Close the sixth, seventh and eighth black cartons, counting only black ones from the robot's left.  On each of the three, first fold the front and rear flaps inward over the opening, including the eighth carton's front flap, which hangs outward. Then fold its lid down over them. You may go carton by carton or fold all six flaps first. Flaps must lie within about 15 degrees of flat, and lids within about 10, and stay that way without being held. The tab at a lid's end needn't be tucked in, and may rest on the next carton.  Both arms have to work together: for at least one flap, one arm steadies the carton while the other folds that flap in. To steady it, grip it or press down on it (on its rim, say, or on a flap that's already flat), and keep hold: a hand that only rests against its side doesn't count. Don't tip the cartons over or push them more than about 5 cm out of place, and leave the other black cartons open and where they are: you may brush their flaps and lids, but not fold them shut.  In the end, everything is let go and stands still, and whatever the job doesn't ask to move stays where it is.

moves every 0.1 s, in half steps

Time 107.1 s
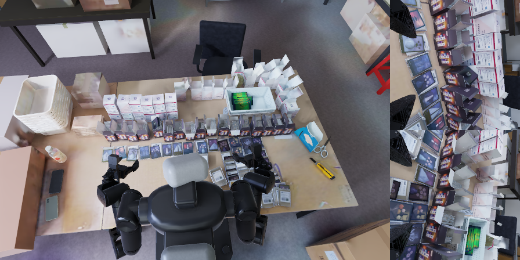C558 R557805404471557577594502534092e553796286 L392806392517558580598499479092e410796275

R475510515502502500487 L513506517502502500487
R453520530504504500487 L526512535504504500487
R418532544504506502469 L544520554504506498469
R403540556506508502475e454508508 L551524564506506496475
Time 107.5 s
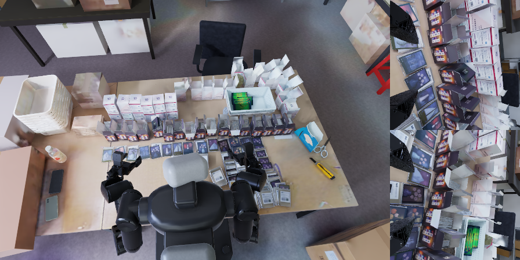C558 R548810412476555580596500528070e546798287 L398809400519555581597500477071e411797278

R385540557508504504463e470504505 L559526569506506496462
R390544549506506502474 L559528569506506496473e495506532
R388546543504506502463 L565526567506508496462e487504525
R382544539504504504474 L561530559504508500473
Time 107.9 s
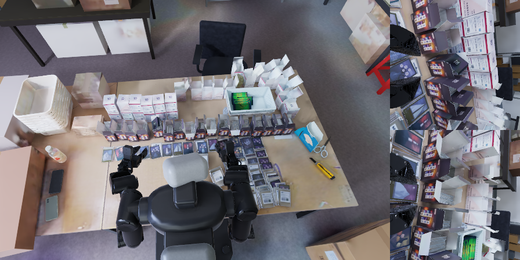C558 R527818423481551584598499522029e541798288 L409814414523551583596500473029e412799284

R382544533506504502466 L572530553506508498465
R379546526504506502476 L576530550506508496476
R377548516500502502488 L580534540502504498487e499502520
R375542514e494508538 L582532536e495502522
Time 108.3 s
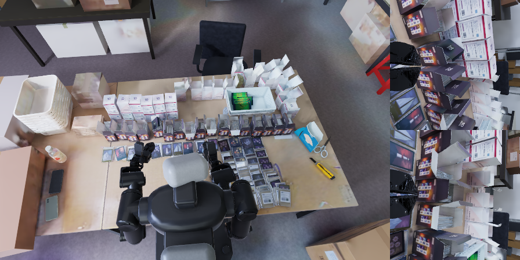C558 R504827428485548586598500518000e538799292 L423820424525548584596500471000e415800289

R389536513e496506542 L577530526
R403532512 L571524523
R430524509 L553518518
R446518506e501502528 L541512514e481498515
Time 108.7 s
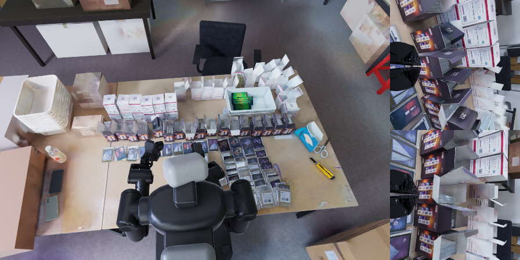C558 R486834430484549586598500518000e536800299 L435824428526548584596500470000e417801292

R474508505e509502520 L520506507e472498509
R490500504 L504504502
hold
hold
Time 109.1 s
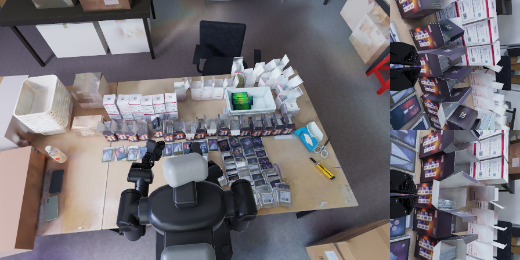C558 R484834430483548586598500519000e537800302 L436825429526548584595500470000e414800293

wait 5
R497512514500502500500
R493524528500504500500
R490524538498506500500
R492520540498506500500e504500552
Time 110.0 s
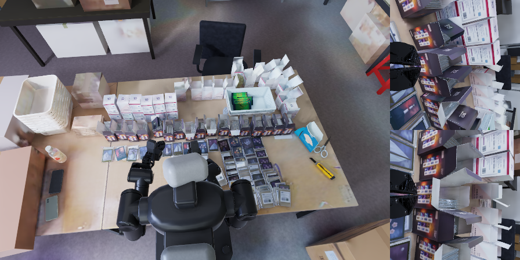C558 R483839436486550586599500516000e535800307 L437825429526548584595500470000e414800293

R492508546500506500500e503498556
R496504548500506498500
R494482536
R497466522498500500500
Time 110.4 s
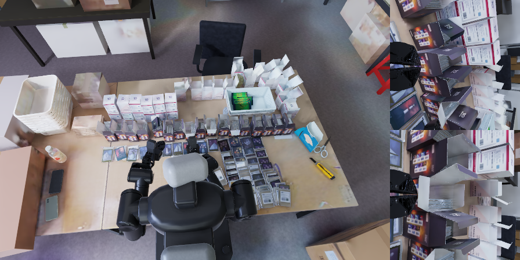C558 R482838443489552585599499513000e535800317 L437825429526548584595500470000e414800293

R501464524e518494545
R500462534498502502500e522492553
R500476536
R496482536498500500500
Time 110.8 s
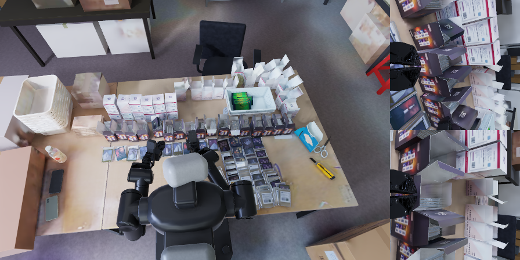C558 R482833448489553584599500512000e537798325 L437825429526548584595500470000e414800293

R497498532
R498498534498500500500e516486549
R501508528e526484547
R503508530498500498500
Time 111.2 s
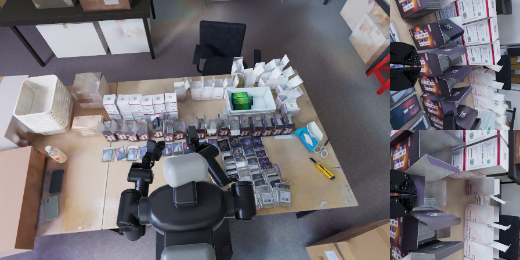C558 R482834454490555583599500512000e538796333 L437825429526548584595500470000e414800293

R495518518
R493522512496498500500
R496522508e519488527
R498516508498500500500e525488529
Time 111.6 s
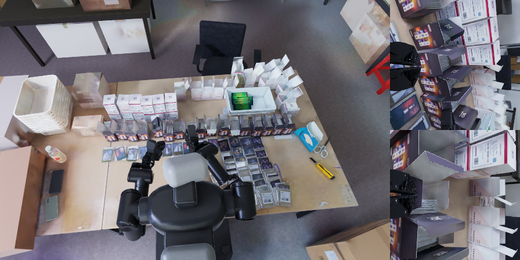C558 R480838457489556582599501513000e539794337 L437825429526548584595500470000e414800293

R500480508494500498500
R498450502490500498500
R495430524492500500500
R492428542492500500500e495460568
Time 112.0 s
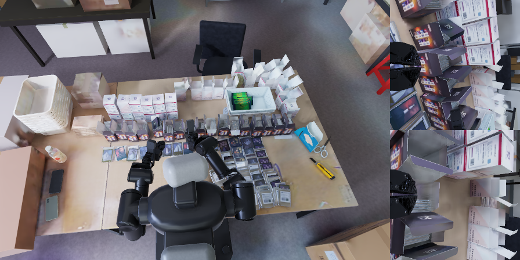C558 R480830459490563577599500513000e538790345 L437825429526548584595500470000e414800293

R495450562492502500500e494448580
R501472574492500498500
R497496572490500500500
R493502572492500500500
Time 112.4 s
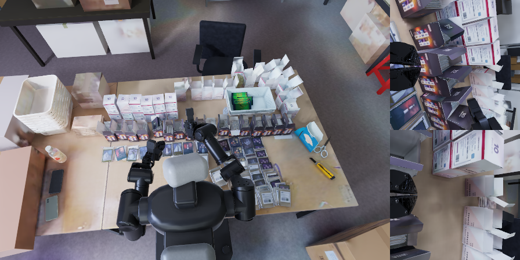C558 R479827472490568572599500513000e535780359 L437825429526548584595500470000e414800293

R500520548e488452543
R499532522e501474524
R505530488
R501510470
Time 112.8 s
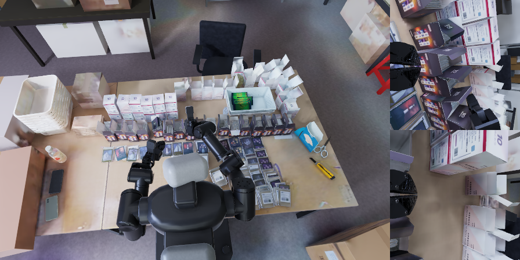C558 R479831475491569572599500512000e535775363 L437825429526548584595500470000e414800293

R500506462
R502514462
R502520464e529514487
R502522466e530508491
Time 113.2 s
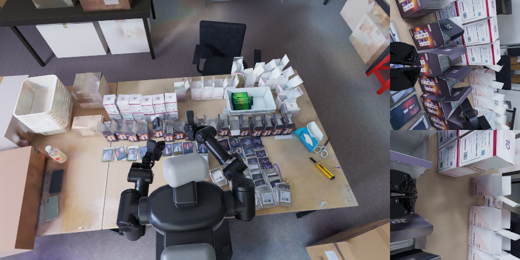C558 R479833468491569572599500512000e539779359 L437825429526548584595500470000e414800293

R503532480
R496540492
R498534496
R498520496
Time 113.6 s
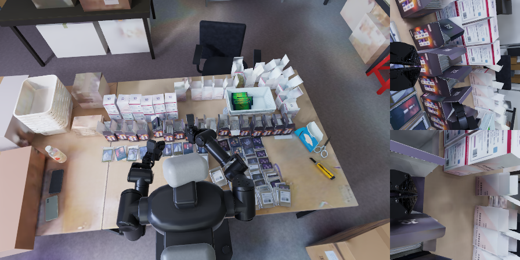C558 R480838467491569572599500512000e541780358 L437825429526548584595500470000e414800293

R498468490e518492509
R499426480e528488511
R491394474
R480392459
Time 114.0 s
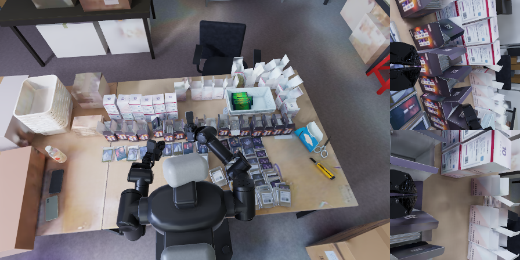C558 R479824461492569571599499512000e545779359 L437825429526548584595500470000e414800293

R485440471
R494484492
R502506496
R500504498
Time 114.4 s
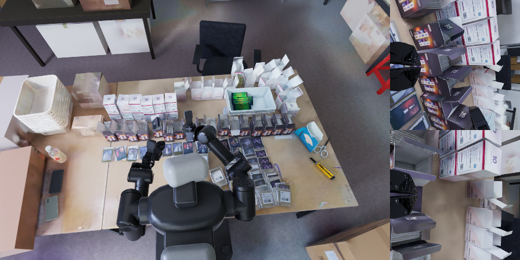C558 R478819459491569572599500513000e545779359 L437825429526548584595500470000e414800293

hold
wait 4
R470496495
R441492487
R448492490
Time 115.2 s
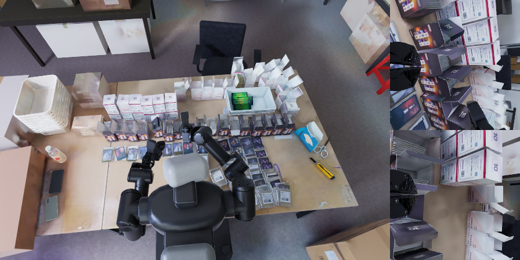C558 R471819457490569572599500513000e540780359 L437825429526548584595500470000e414800293

R454500492 Le468494503
R446510492e471486515 Le462494504
R451508488e483482517
R476520497
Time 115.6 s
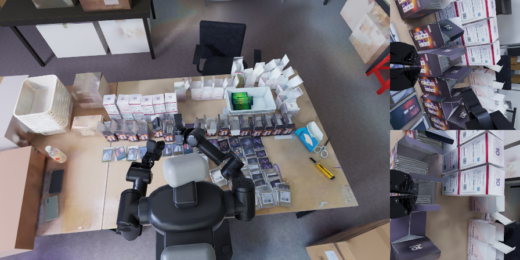C558 R462820456490569572599501513000e536778360 L436825429526548584595501470000e410800293

R486534503
R518522501 Le468494503
R554500500 Le464492504
R548494506e548490510
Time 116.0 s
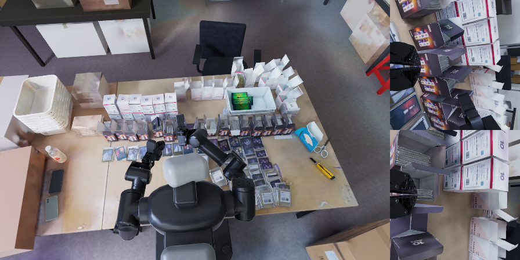C558 R468824456491569571599501512000e541779360 L436825429526548584595501470000e407799294

R540504502e544490506
R548508498
R523506477506498500500
R480504449510496502500 Le474494503
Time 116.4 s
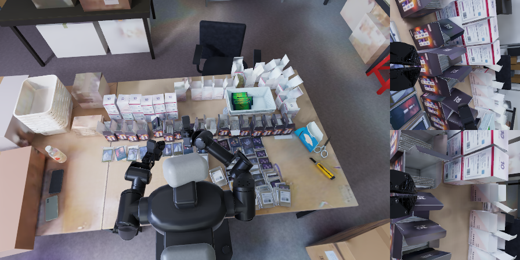C558 R472824454490567574599500513000e548779358 L437825429526548584595500470000e406799294

R466504452508496502500 Le474492503
R468520460508496500500
R460530462514496501500
R466530464506496502500
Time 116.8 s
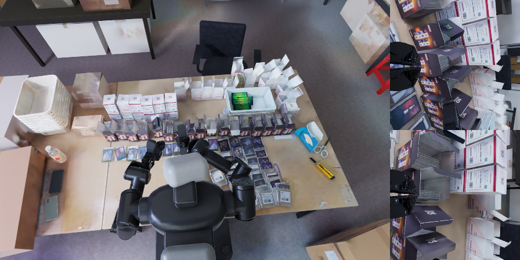C558 R465827446488561579599500516000e547784353 L437825429526548584595500470000e403798294

R472542493506496502500
R473546527514496503500
R483544511506496498500e488498503 Le482494503
R495514514e495488516 Le482494503
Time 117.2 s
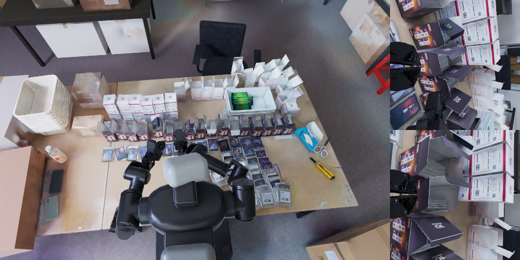C558 R461835448485556581598500518000e544785352 L437825429526548584595500470000e402798294

R498484534
R498488540
R496498538
R500506534
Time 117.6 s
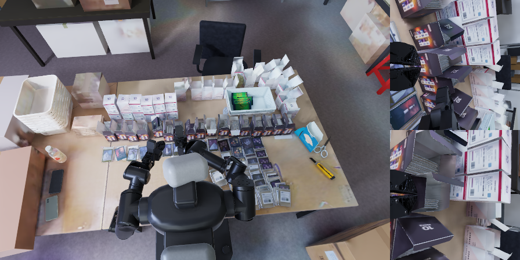C558 R460834454485556581598500518000e541783355 L437825429526548584595500470000e401797294

R499508532
R499516522
R498520510
R498520504e496492508
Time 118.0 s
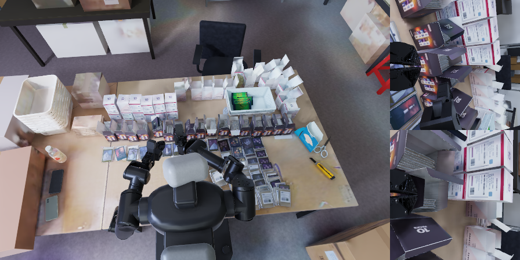C558 R460837458485556582598500518000e539782356 L437825429526548584595500470000e401797295

R498520502e498492510 Le488496501
R503496486 L505478520496496500500e502502536
R508482466 L508460540492490502500
R504476464 L516442551496490500500
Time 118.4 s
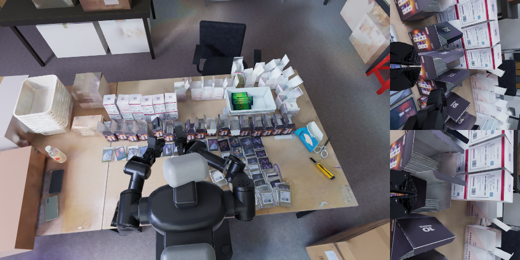C558 R460836454485556582598500518000e542782356 L437822433521553582597500475000e404798303

R506484460504490502500 L528452553496492498500
R512492455506480502500 L535464558494490500500
R516500457506482502500 L538470552494492500500
R518496461506482502500 L542478552494492500500e536484578
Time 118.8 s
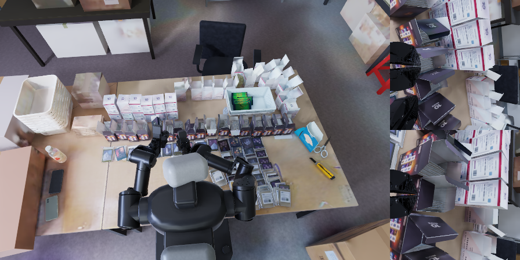C558 R462833446475552582596501529000e554783353 L442816444515557581598500482000e414797319

R524496459506478502500 L543488556492488500500e540478580
R530498465506482502500 L544490550492492500500
R535500472506482502500 L550492548492492500500
R539502474506478502500 L550496550490490500500
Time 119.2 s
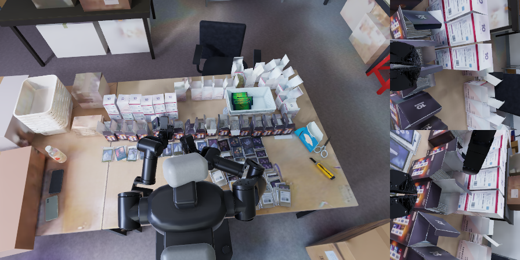C558 R468832440461547579590501543000e567780349 L450815454508562578599499490000e423792333

R545504482506482500500 L552496544492492500500e519466563
R543502484506482502500 L548498544492490502500
R545502482508478502500 L548508544490490502500
R547506486506482500500 L548506540492492502500
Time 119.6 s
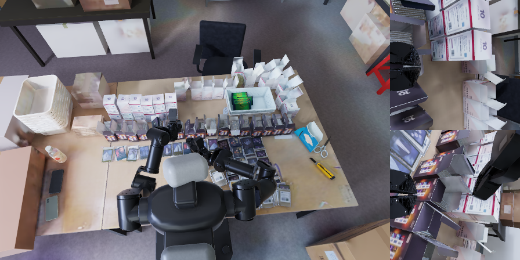C558 R477832437449542575583500556000e579776345 L461815463503566575600499497000e426784346

R526506491502492500500 L532524542492490502500
R506502496e504504490 L522542547490490502500
R498500496e498508492 L512540535490492504500
L501530530496496504500
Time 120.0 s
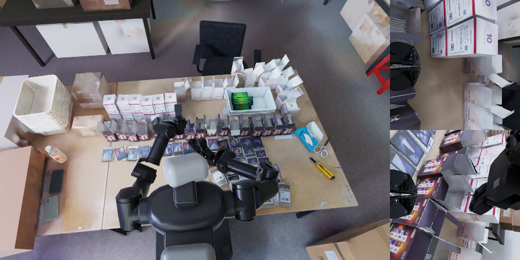C558 R479832436447542574582500558000e582775343 L465821471498570571600499504000e427775355

L493530532
L490530534e495464528
L492524538e501456532
L487530527
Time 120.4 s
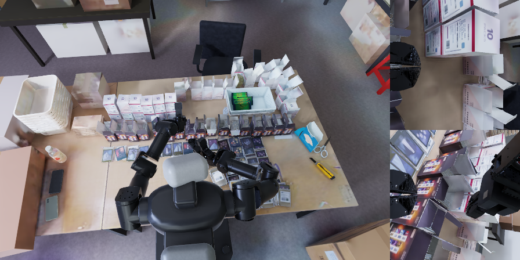C558 R479832436447542574581500558000e582776343 L464827479498570571600499504000e427769360

L491542512
L501532484
L497510468
L496506462
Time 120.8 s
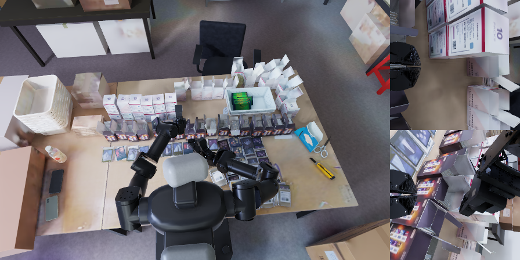C558 R479832436447542574581500558000e582776343 L464831476497570571600500504000e425770359

L496512462e461524480
L496518466e463518484
L491520470
L497532484
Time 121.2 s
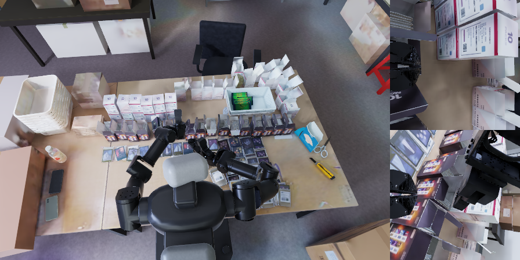C558 R479832436447542574581500558000e582776343 L463834470497570571600500504000e420775356

L498542500
L496532502
L500516500
L504478492e482492505
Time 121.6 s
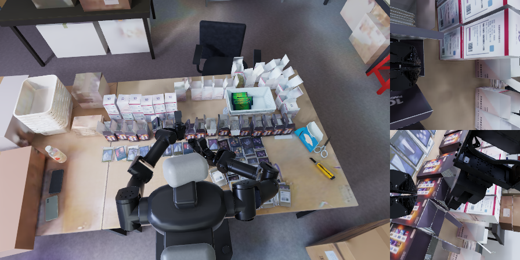C558 R479832436447542574581500558000e582776343 L463838470497571571600500504000e420775356

L507450480e468492503
L503434484
L502460490
L499472488
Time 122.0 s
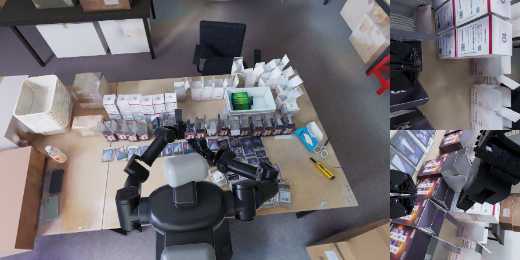C558 R479832436447542574581500558000e582776343 L464828467497570571600500503000e416774356

L493474482
L493470484
L493476486e476494501
L495482488e476492503
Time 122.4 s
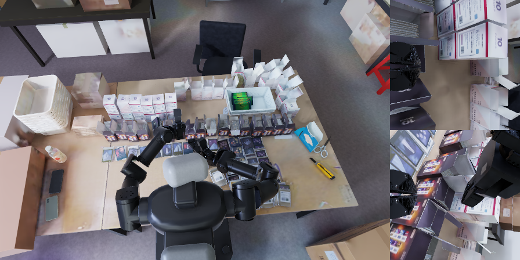C558 R479832436447542574581500558000e582776343 L463823464498571571600499504000e412774355

L492484492
L496486494
L496490494
L496490494
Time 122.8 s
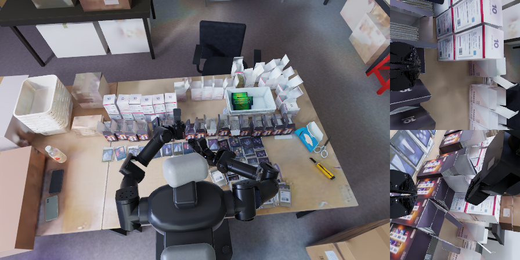C558 R479832436447542574581500558000e582776343 L463821463497570571600500503000e410773355

L496490494
L496492492
L496494494e484490503
L496498496e486490503
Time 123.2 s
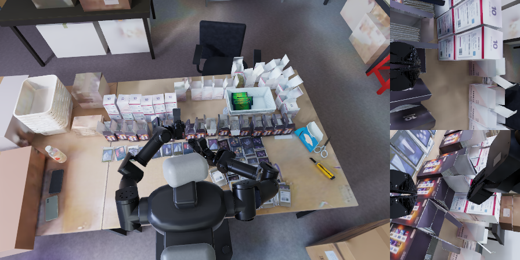C558 R479832436447542574581500558000e581776343 L463819462498571571600499504000e409773355

L494500500
hold
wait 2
R474500499 L470496501500502500500
R448500498500496500500 L440490501
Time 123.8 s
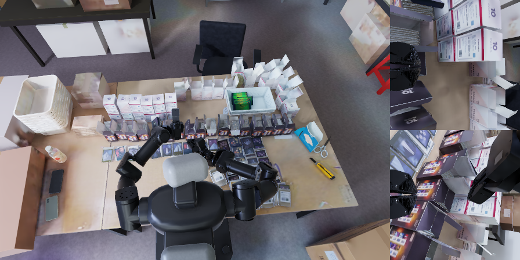C558 R475833435447542573581500559000e580777344 L459819462498571571600500502000e406772355

R450496500 L438490503500502500500
R454498504 L444504507500504500500
R444500503502498500500 L440518509500506500500
R454498500 L446514510
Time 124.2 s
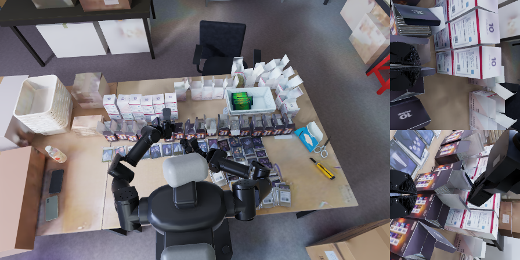C558 R464832435445541572580501561000e572780347 L447820463501570571600500499000e398770353

R456498504500496500500 L474520509
R442500509502496498500 L500526508
R454496506e462518502 L504520504
R459500514500498500500e460516502 L514520507
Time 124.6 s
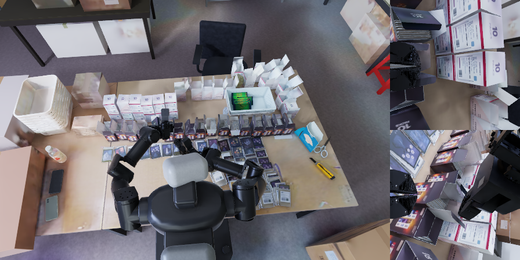C558 R454832436443541571578500563000e564782349 L445824465500570571600500500000e397770353

R451504526498498502500 L523522515
R459498518 L520516511
R470500535502498500500 L483508515
R464508550502496498500 L447504526
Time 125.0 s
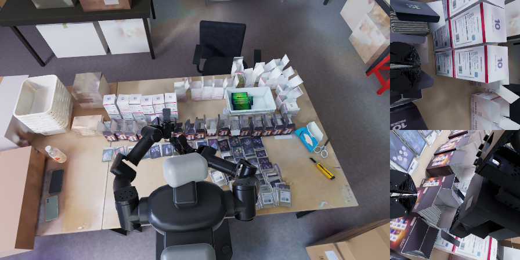C558 R445834441441541569576501565000e556783351 L446826468502571571600499498000e400770354

R472500537 L453504520
R493492530 L481500517e510500504
R503492532 L503500518
R500492540 L507498522
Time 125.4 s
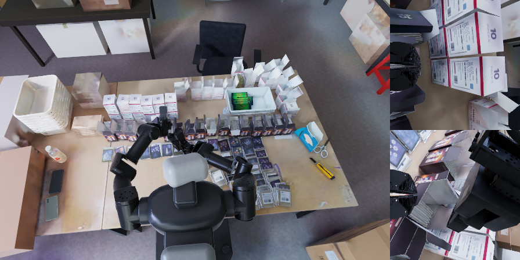C558 R442833447440541569576500566000e551782355 L442827472500571571600500499000e401768356

R500498540 L503498524
R503508528 L505496524
R505512520 L505500522
R508520508 L507502522
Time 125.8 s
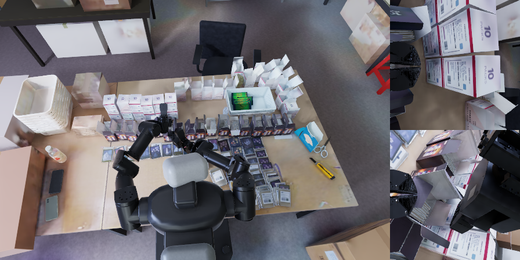C558 R443835452440541569576500565000e547781356 L442826477500571571600500499000e405766359

R508524500 L507506522
R506526496 L509508520
R504522496 L507510518
R502512498 L505530514
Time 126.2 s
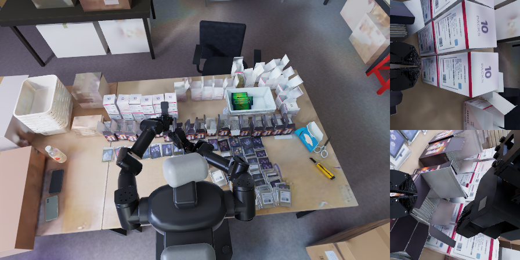C558 R443838452440540570576500565000e547782355 L443828481501570571600500499000e409764361

R502512498 L504550508
R502512496 L501532482
R504512496 L502498460
R504512496 L500486454
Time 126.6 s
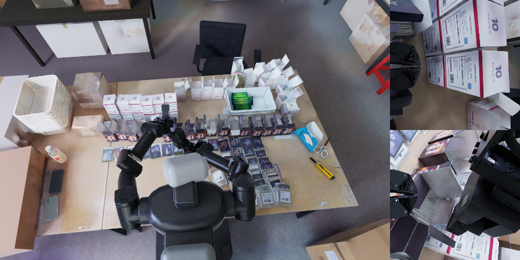C558 R443838452440540570576500565000e546782355 L443831477500571571600501500000e407766359

R504512496 L500492454
R504512496 L500504454
R504510496 L500510454
R504510496 L500520456
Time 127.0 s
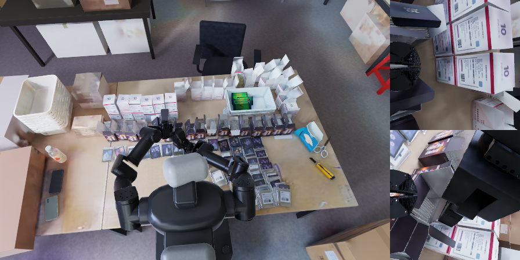C558 R443838452440540570576500565000e546782355 L443831469500570571600501499000e401771354

R504510496 L500524460
R504510496 L499534482
R504510496 L498542502
R504510496e504492508 L500532504
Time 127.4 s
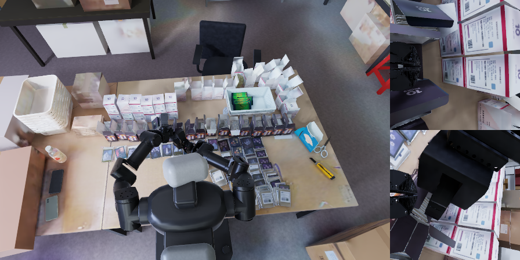C558 R443838452440539570576500565000e546782355 L443837466500570571600500499000e400774351

R504510496e504492508 L504520498
R502510498 L506480490
R504510498 L507450480
R504510498 L507434484
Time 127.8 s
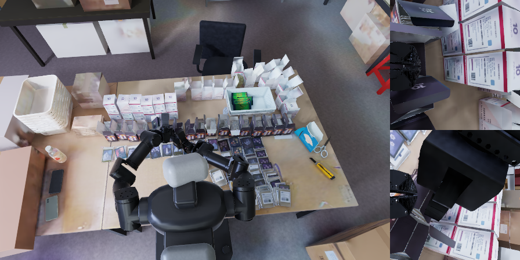C558 R443838452440539570576500565000e547781356 L444833463500571570600501499000e398774350

R504510496 L502460492
R504510496 L498470490
R504510498 L493472484
R504510498 L493468486
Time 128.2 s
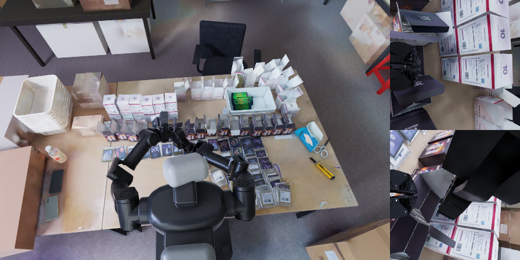C558 R443838452440539570576500565000e547781356 L444826461500571571600500499000e396773349

R504510496 L495476486e494508490
R504510496 L497482488e498510490
R504510498 L498484492
R504510498 L500486494
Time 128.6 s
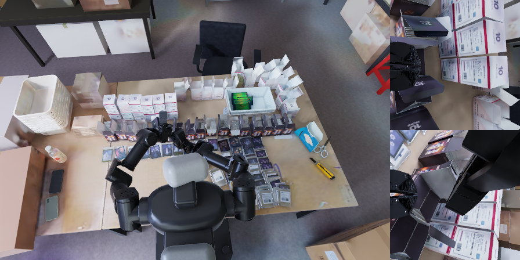C558 R443838452440539570576500565000e547781356 L443822459500571571600500499000e395774348

R504510496 L498490494
R504510496 L496492494
R504510498e504492508 L496492494
R504510498e504492510 L496490494
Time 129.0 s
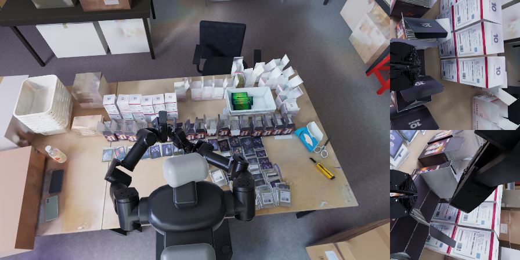C558 R443838452440539570576500565000e547781357 L443820458500571571600500499000e394774347

R504510496 L496494496
R504510496 L498498498
R504510496
R504510496
R504510496
R504510496
R504510496
R504510496
R504510496
R504510496
R504510496
R504510496
R504510496
R504510496
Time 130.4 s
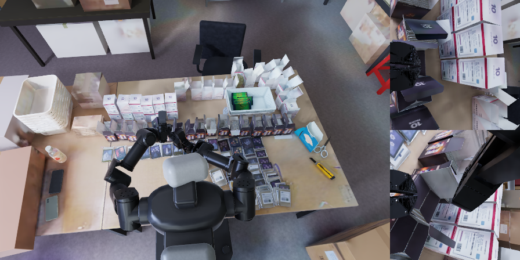C558 R443838452440539570576500565000e548780358 L442819457500571571600500499000e393774347

R511490486496500496500 L470494497
R515472475492500494500 L442490495
R515470485494500496500 L446490500
R520458493498498498500 L448500498
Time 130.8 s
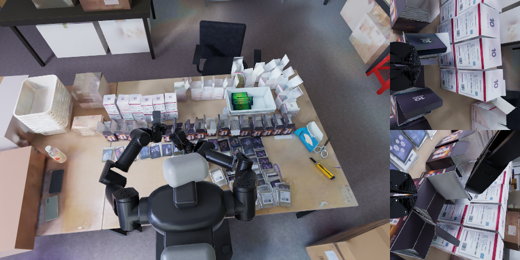C558 R446836446442546567575500566000e553778358 L433818457501571571600500499000e387772345

R532450493496500498500 L442508493
R528456501 L446508498
R530458507500500498500 L468520501
R546462506496498494500 L480538499
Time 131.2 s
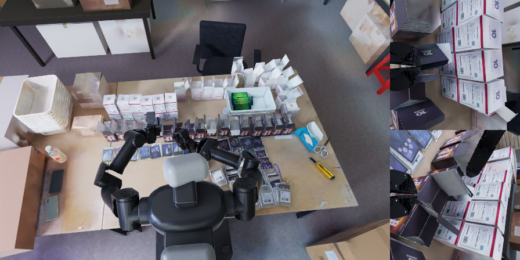C558 R454832444443551564575500566000e560775359 L425820457501570571600500499000e383772342

R548460534496500496500 L508532498498504500500e514516497
R538468552496500496500e507478516 L544514502498508500500e530516509
R513480561e481490517 L568504509502508498500
R491484564 L562512511502508500500
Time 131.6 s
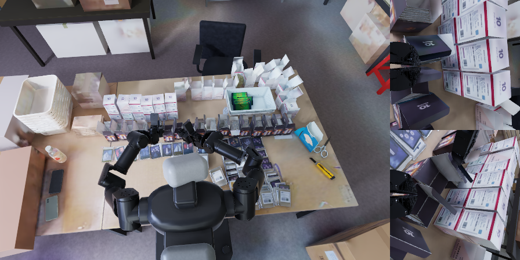C558 R460830453445556562575500566000e562772361 L432824457504570571600500495000e387774342

R478486539 L560528507500510500500
R481486523 L554534506500510500500
R485484513 L538540506500510500500
R492484510 L524542505500510500500
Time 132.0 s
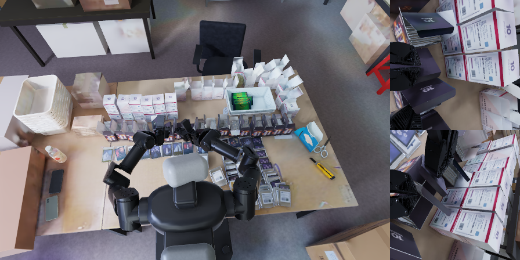C558 R457830456445556562575500566000e557771363 L441831459509570571599500488000e392775344

R498484508 L510538504500508500500
R496484508 L506534504500510500500
R496484508 L502526504500510500500
R498488506 L496522504500508502500
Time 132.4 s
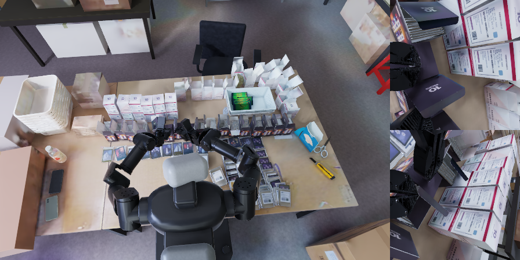C558 R457829456445555563575500566000e558771363 L442837459514570570598499481000e392775345

R498492502 L496514504502508502500
R498494502 L498510502502508502500
R517490481502502502500 L506476502
R534486460502506502500 L516444503
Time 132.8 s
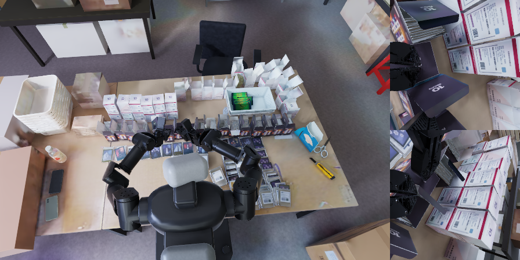C558 R459826455445553565576499565000e561771362 L443836459516570570597500477000e391774345

R532498455 L520438507
R534502456500502502500 L526442511e516500511
R550500454502506502500 L536446506e525502515
R544506464e542514462 L534454506
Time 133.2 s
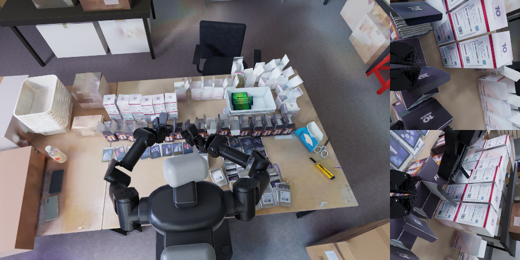C558 R467825447447552567578499562000e571772356 L447825460516570570597501477000e394774348

R543504470500504502500e538510462 L538484508
R559500473 L546506508
R553506480500504500500 L542510504
R548506490500506502500 L536520506
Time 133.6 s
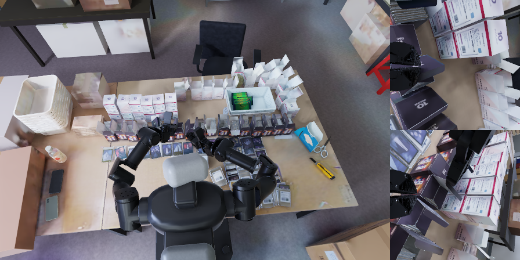C558 R477825443448550569580500560000e579772349 L454825461516569570597500477000e398774350

R560504493502506502500 L536528510
R556508495 L536524502
R552506502500504502500 L524526501
R560502509502506504500e525498469 L514532505
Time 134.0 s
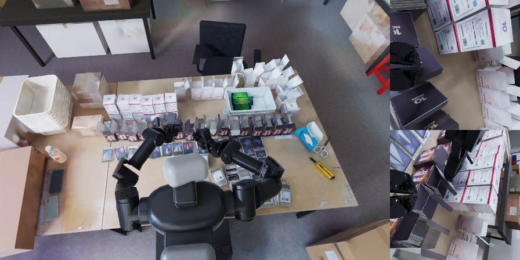C558 R488824443449548572582500558000e586770345 L459830463516569571597500477000e402775350

R554508508e519500473 L512530499
R541510524500504500500 L508532496
R540508546502506502500 L504534500
R536506540502506500500 L504530498
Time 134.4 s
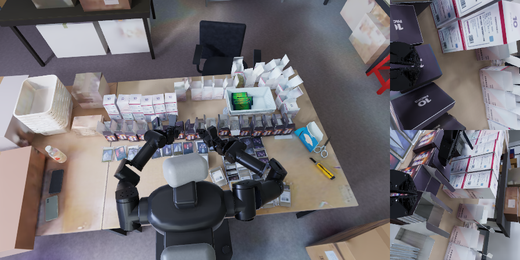C558 R497826449452547574584500555000e587770343 L460836463516569571597500477000e404777350

R508502536 L504520496
R492500544 L506512498
R492502538 L522486495
R495504522 L539458490
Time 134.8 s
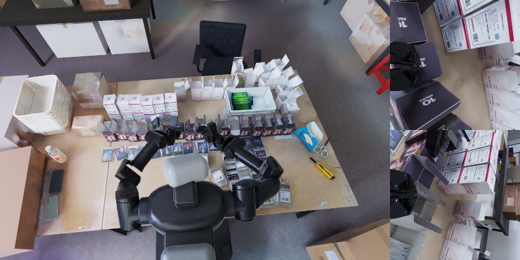C558 R496826457452546575584500554000e584771346 L462836461515570570597501478000e405777350

R495508512 L544446494
R496506504 L542442496
R498506500 L545442490
R500504498 L540448494
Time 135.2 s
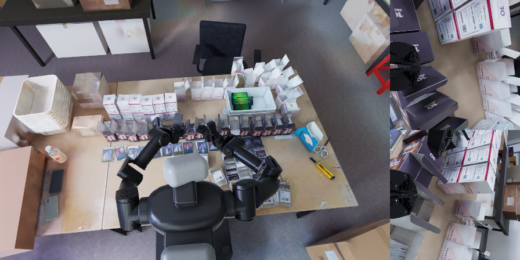C558 R496826458452546575584500554000e582771347 L469826459516570570597501477000e408776352

R500504498 L540480502
R500504498 L544508504
R500504498 L550524500
R500504498 L546530500
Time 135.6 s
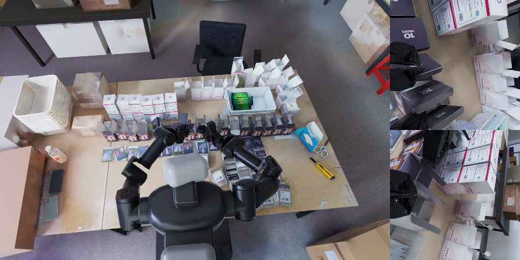C558 R496826458452546574584500554000e582771347 L477827460516569571597500478000e413776353

L528520499
L516522501e504492508
L512526505e502490510
L506528502
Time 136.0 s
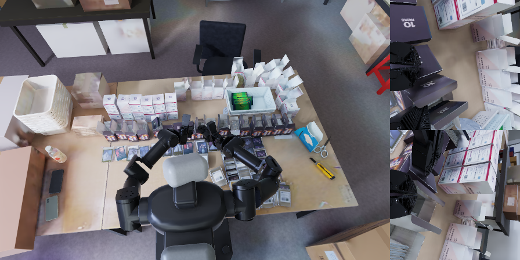C558 R496826458452547574584500554000e582771347 L481832460516569570597500477000e416776354

L504524502
L504518504
L504516502
L504514502
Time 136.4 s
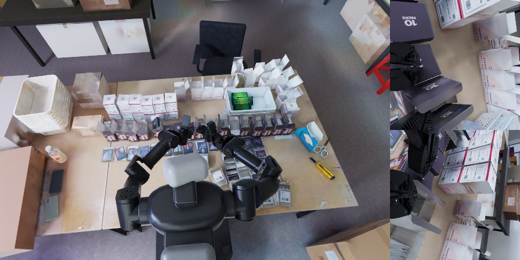C558 R496826458452547574584500554000e582771347 L481835461516569570597500477000e416776354

L506508500
L504508500e494490508
L502510502e494488510
L494512504
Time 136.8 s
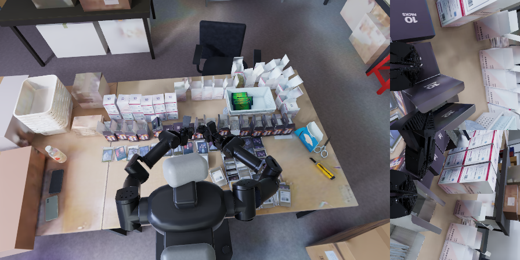C558 R496826458452547574584500554000e582771347 L481837461517569570597500477000e416775355

L498510502
L500506502
hold
hold
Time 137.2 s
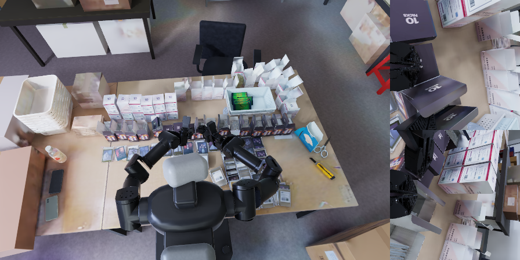C558 R496826458452547574584500554000e583771347 L481838461516569570597500477000e415775355

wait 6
R505496482 L496470492502500498500
R512490466498496500500 L493440484506498498500
R516486447498494500500 L460434458512494497500
R521480437498494498500 L435444429514494497500
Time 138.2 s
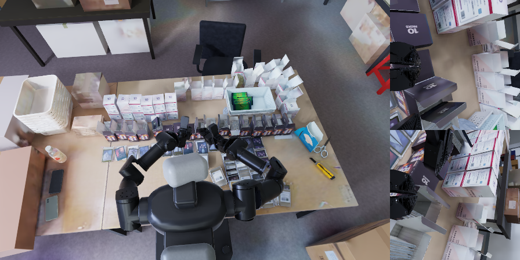C558 R498825450450548572582500557000e588769343 L476827455515564575598501480000e407777350

R519482427498492498540 L412474412512494497540
R519482429498492498540 L412484412512496495540
R519488437498494500540e538480458 L414496418510494498540
R518490447500494500540e532482459 L423496426510494498540e430512409
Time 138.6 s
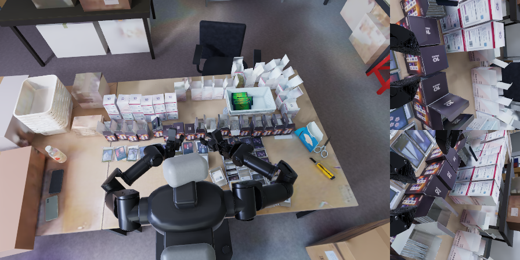C558 R502822434447550568579500562049e597763335 L458823437513556582599500484048e386781332

R518496459500496500540 L444496445508496498540e451508426
R513494471500498500540 L458500458504498498540
R505494486500498500528 L479498481502498500530
R502494498500500500515 L488500493500498500517
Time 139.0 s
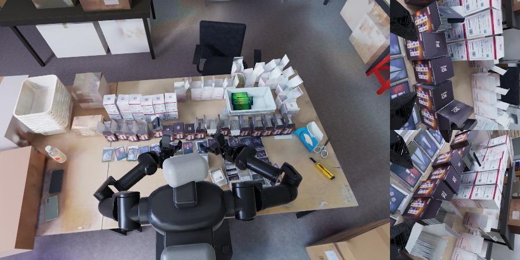C558 R504822431446550567578500563089e600761332 L453824432513555583599500485087e381781324

R500496502500500500506 L498498500500500500507
R502496502
R502494502
R500494502
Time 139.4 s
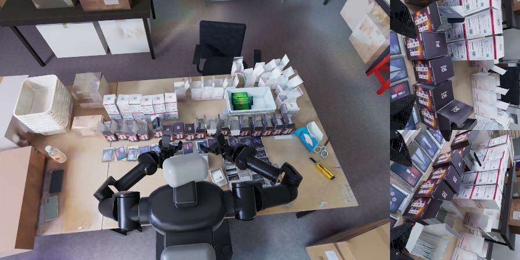C558 R504822431446550567578500563092e600760332 L453824432513555583599500485092e381781324

R500494502
R500496502
hold
hold
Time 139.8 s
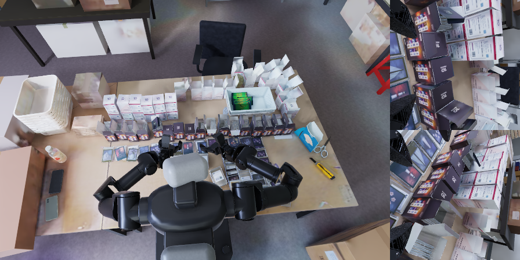C558 R504821431446550567578500563092e600760332 L453823432513555583599500485092e381781324

hold
hold
hold
hold
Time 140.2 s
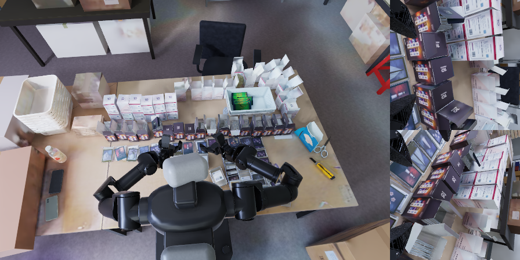C558 R504821431446550567578500563092e600760332 L453823432513555583599500485092e381781324

hold
hold
hold
hold
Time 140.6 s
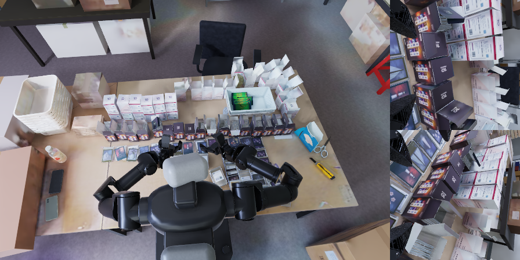C558 R504821431446550567578500563092e600760332 L453823432513555583599500485092e381781324

hold
hold
hold
hold
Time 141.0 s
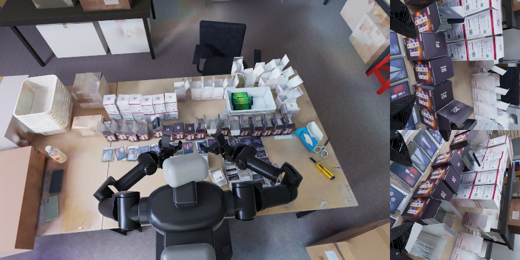C558 R504821431446550567578500563092e600760332 L453823432513555583599500485092e381781324

done
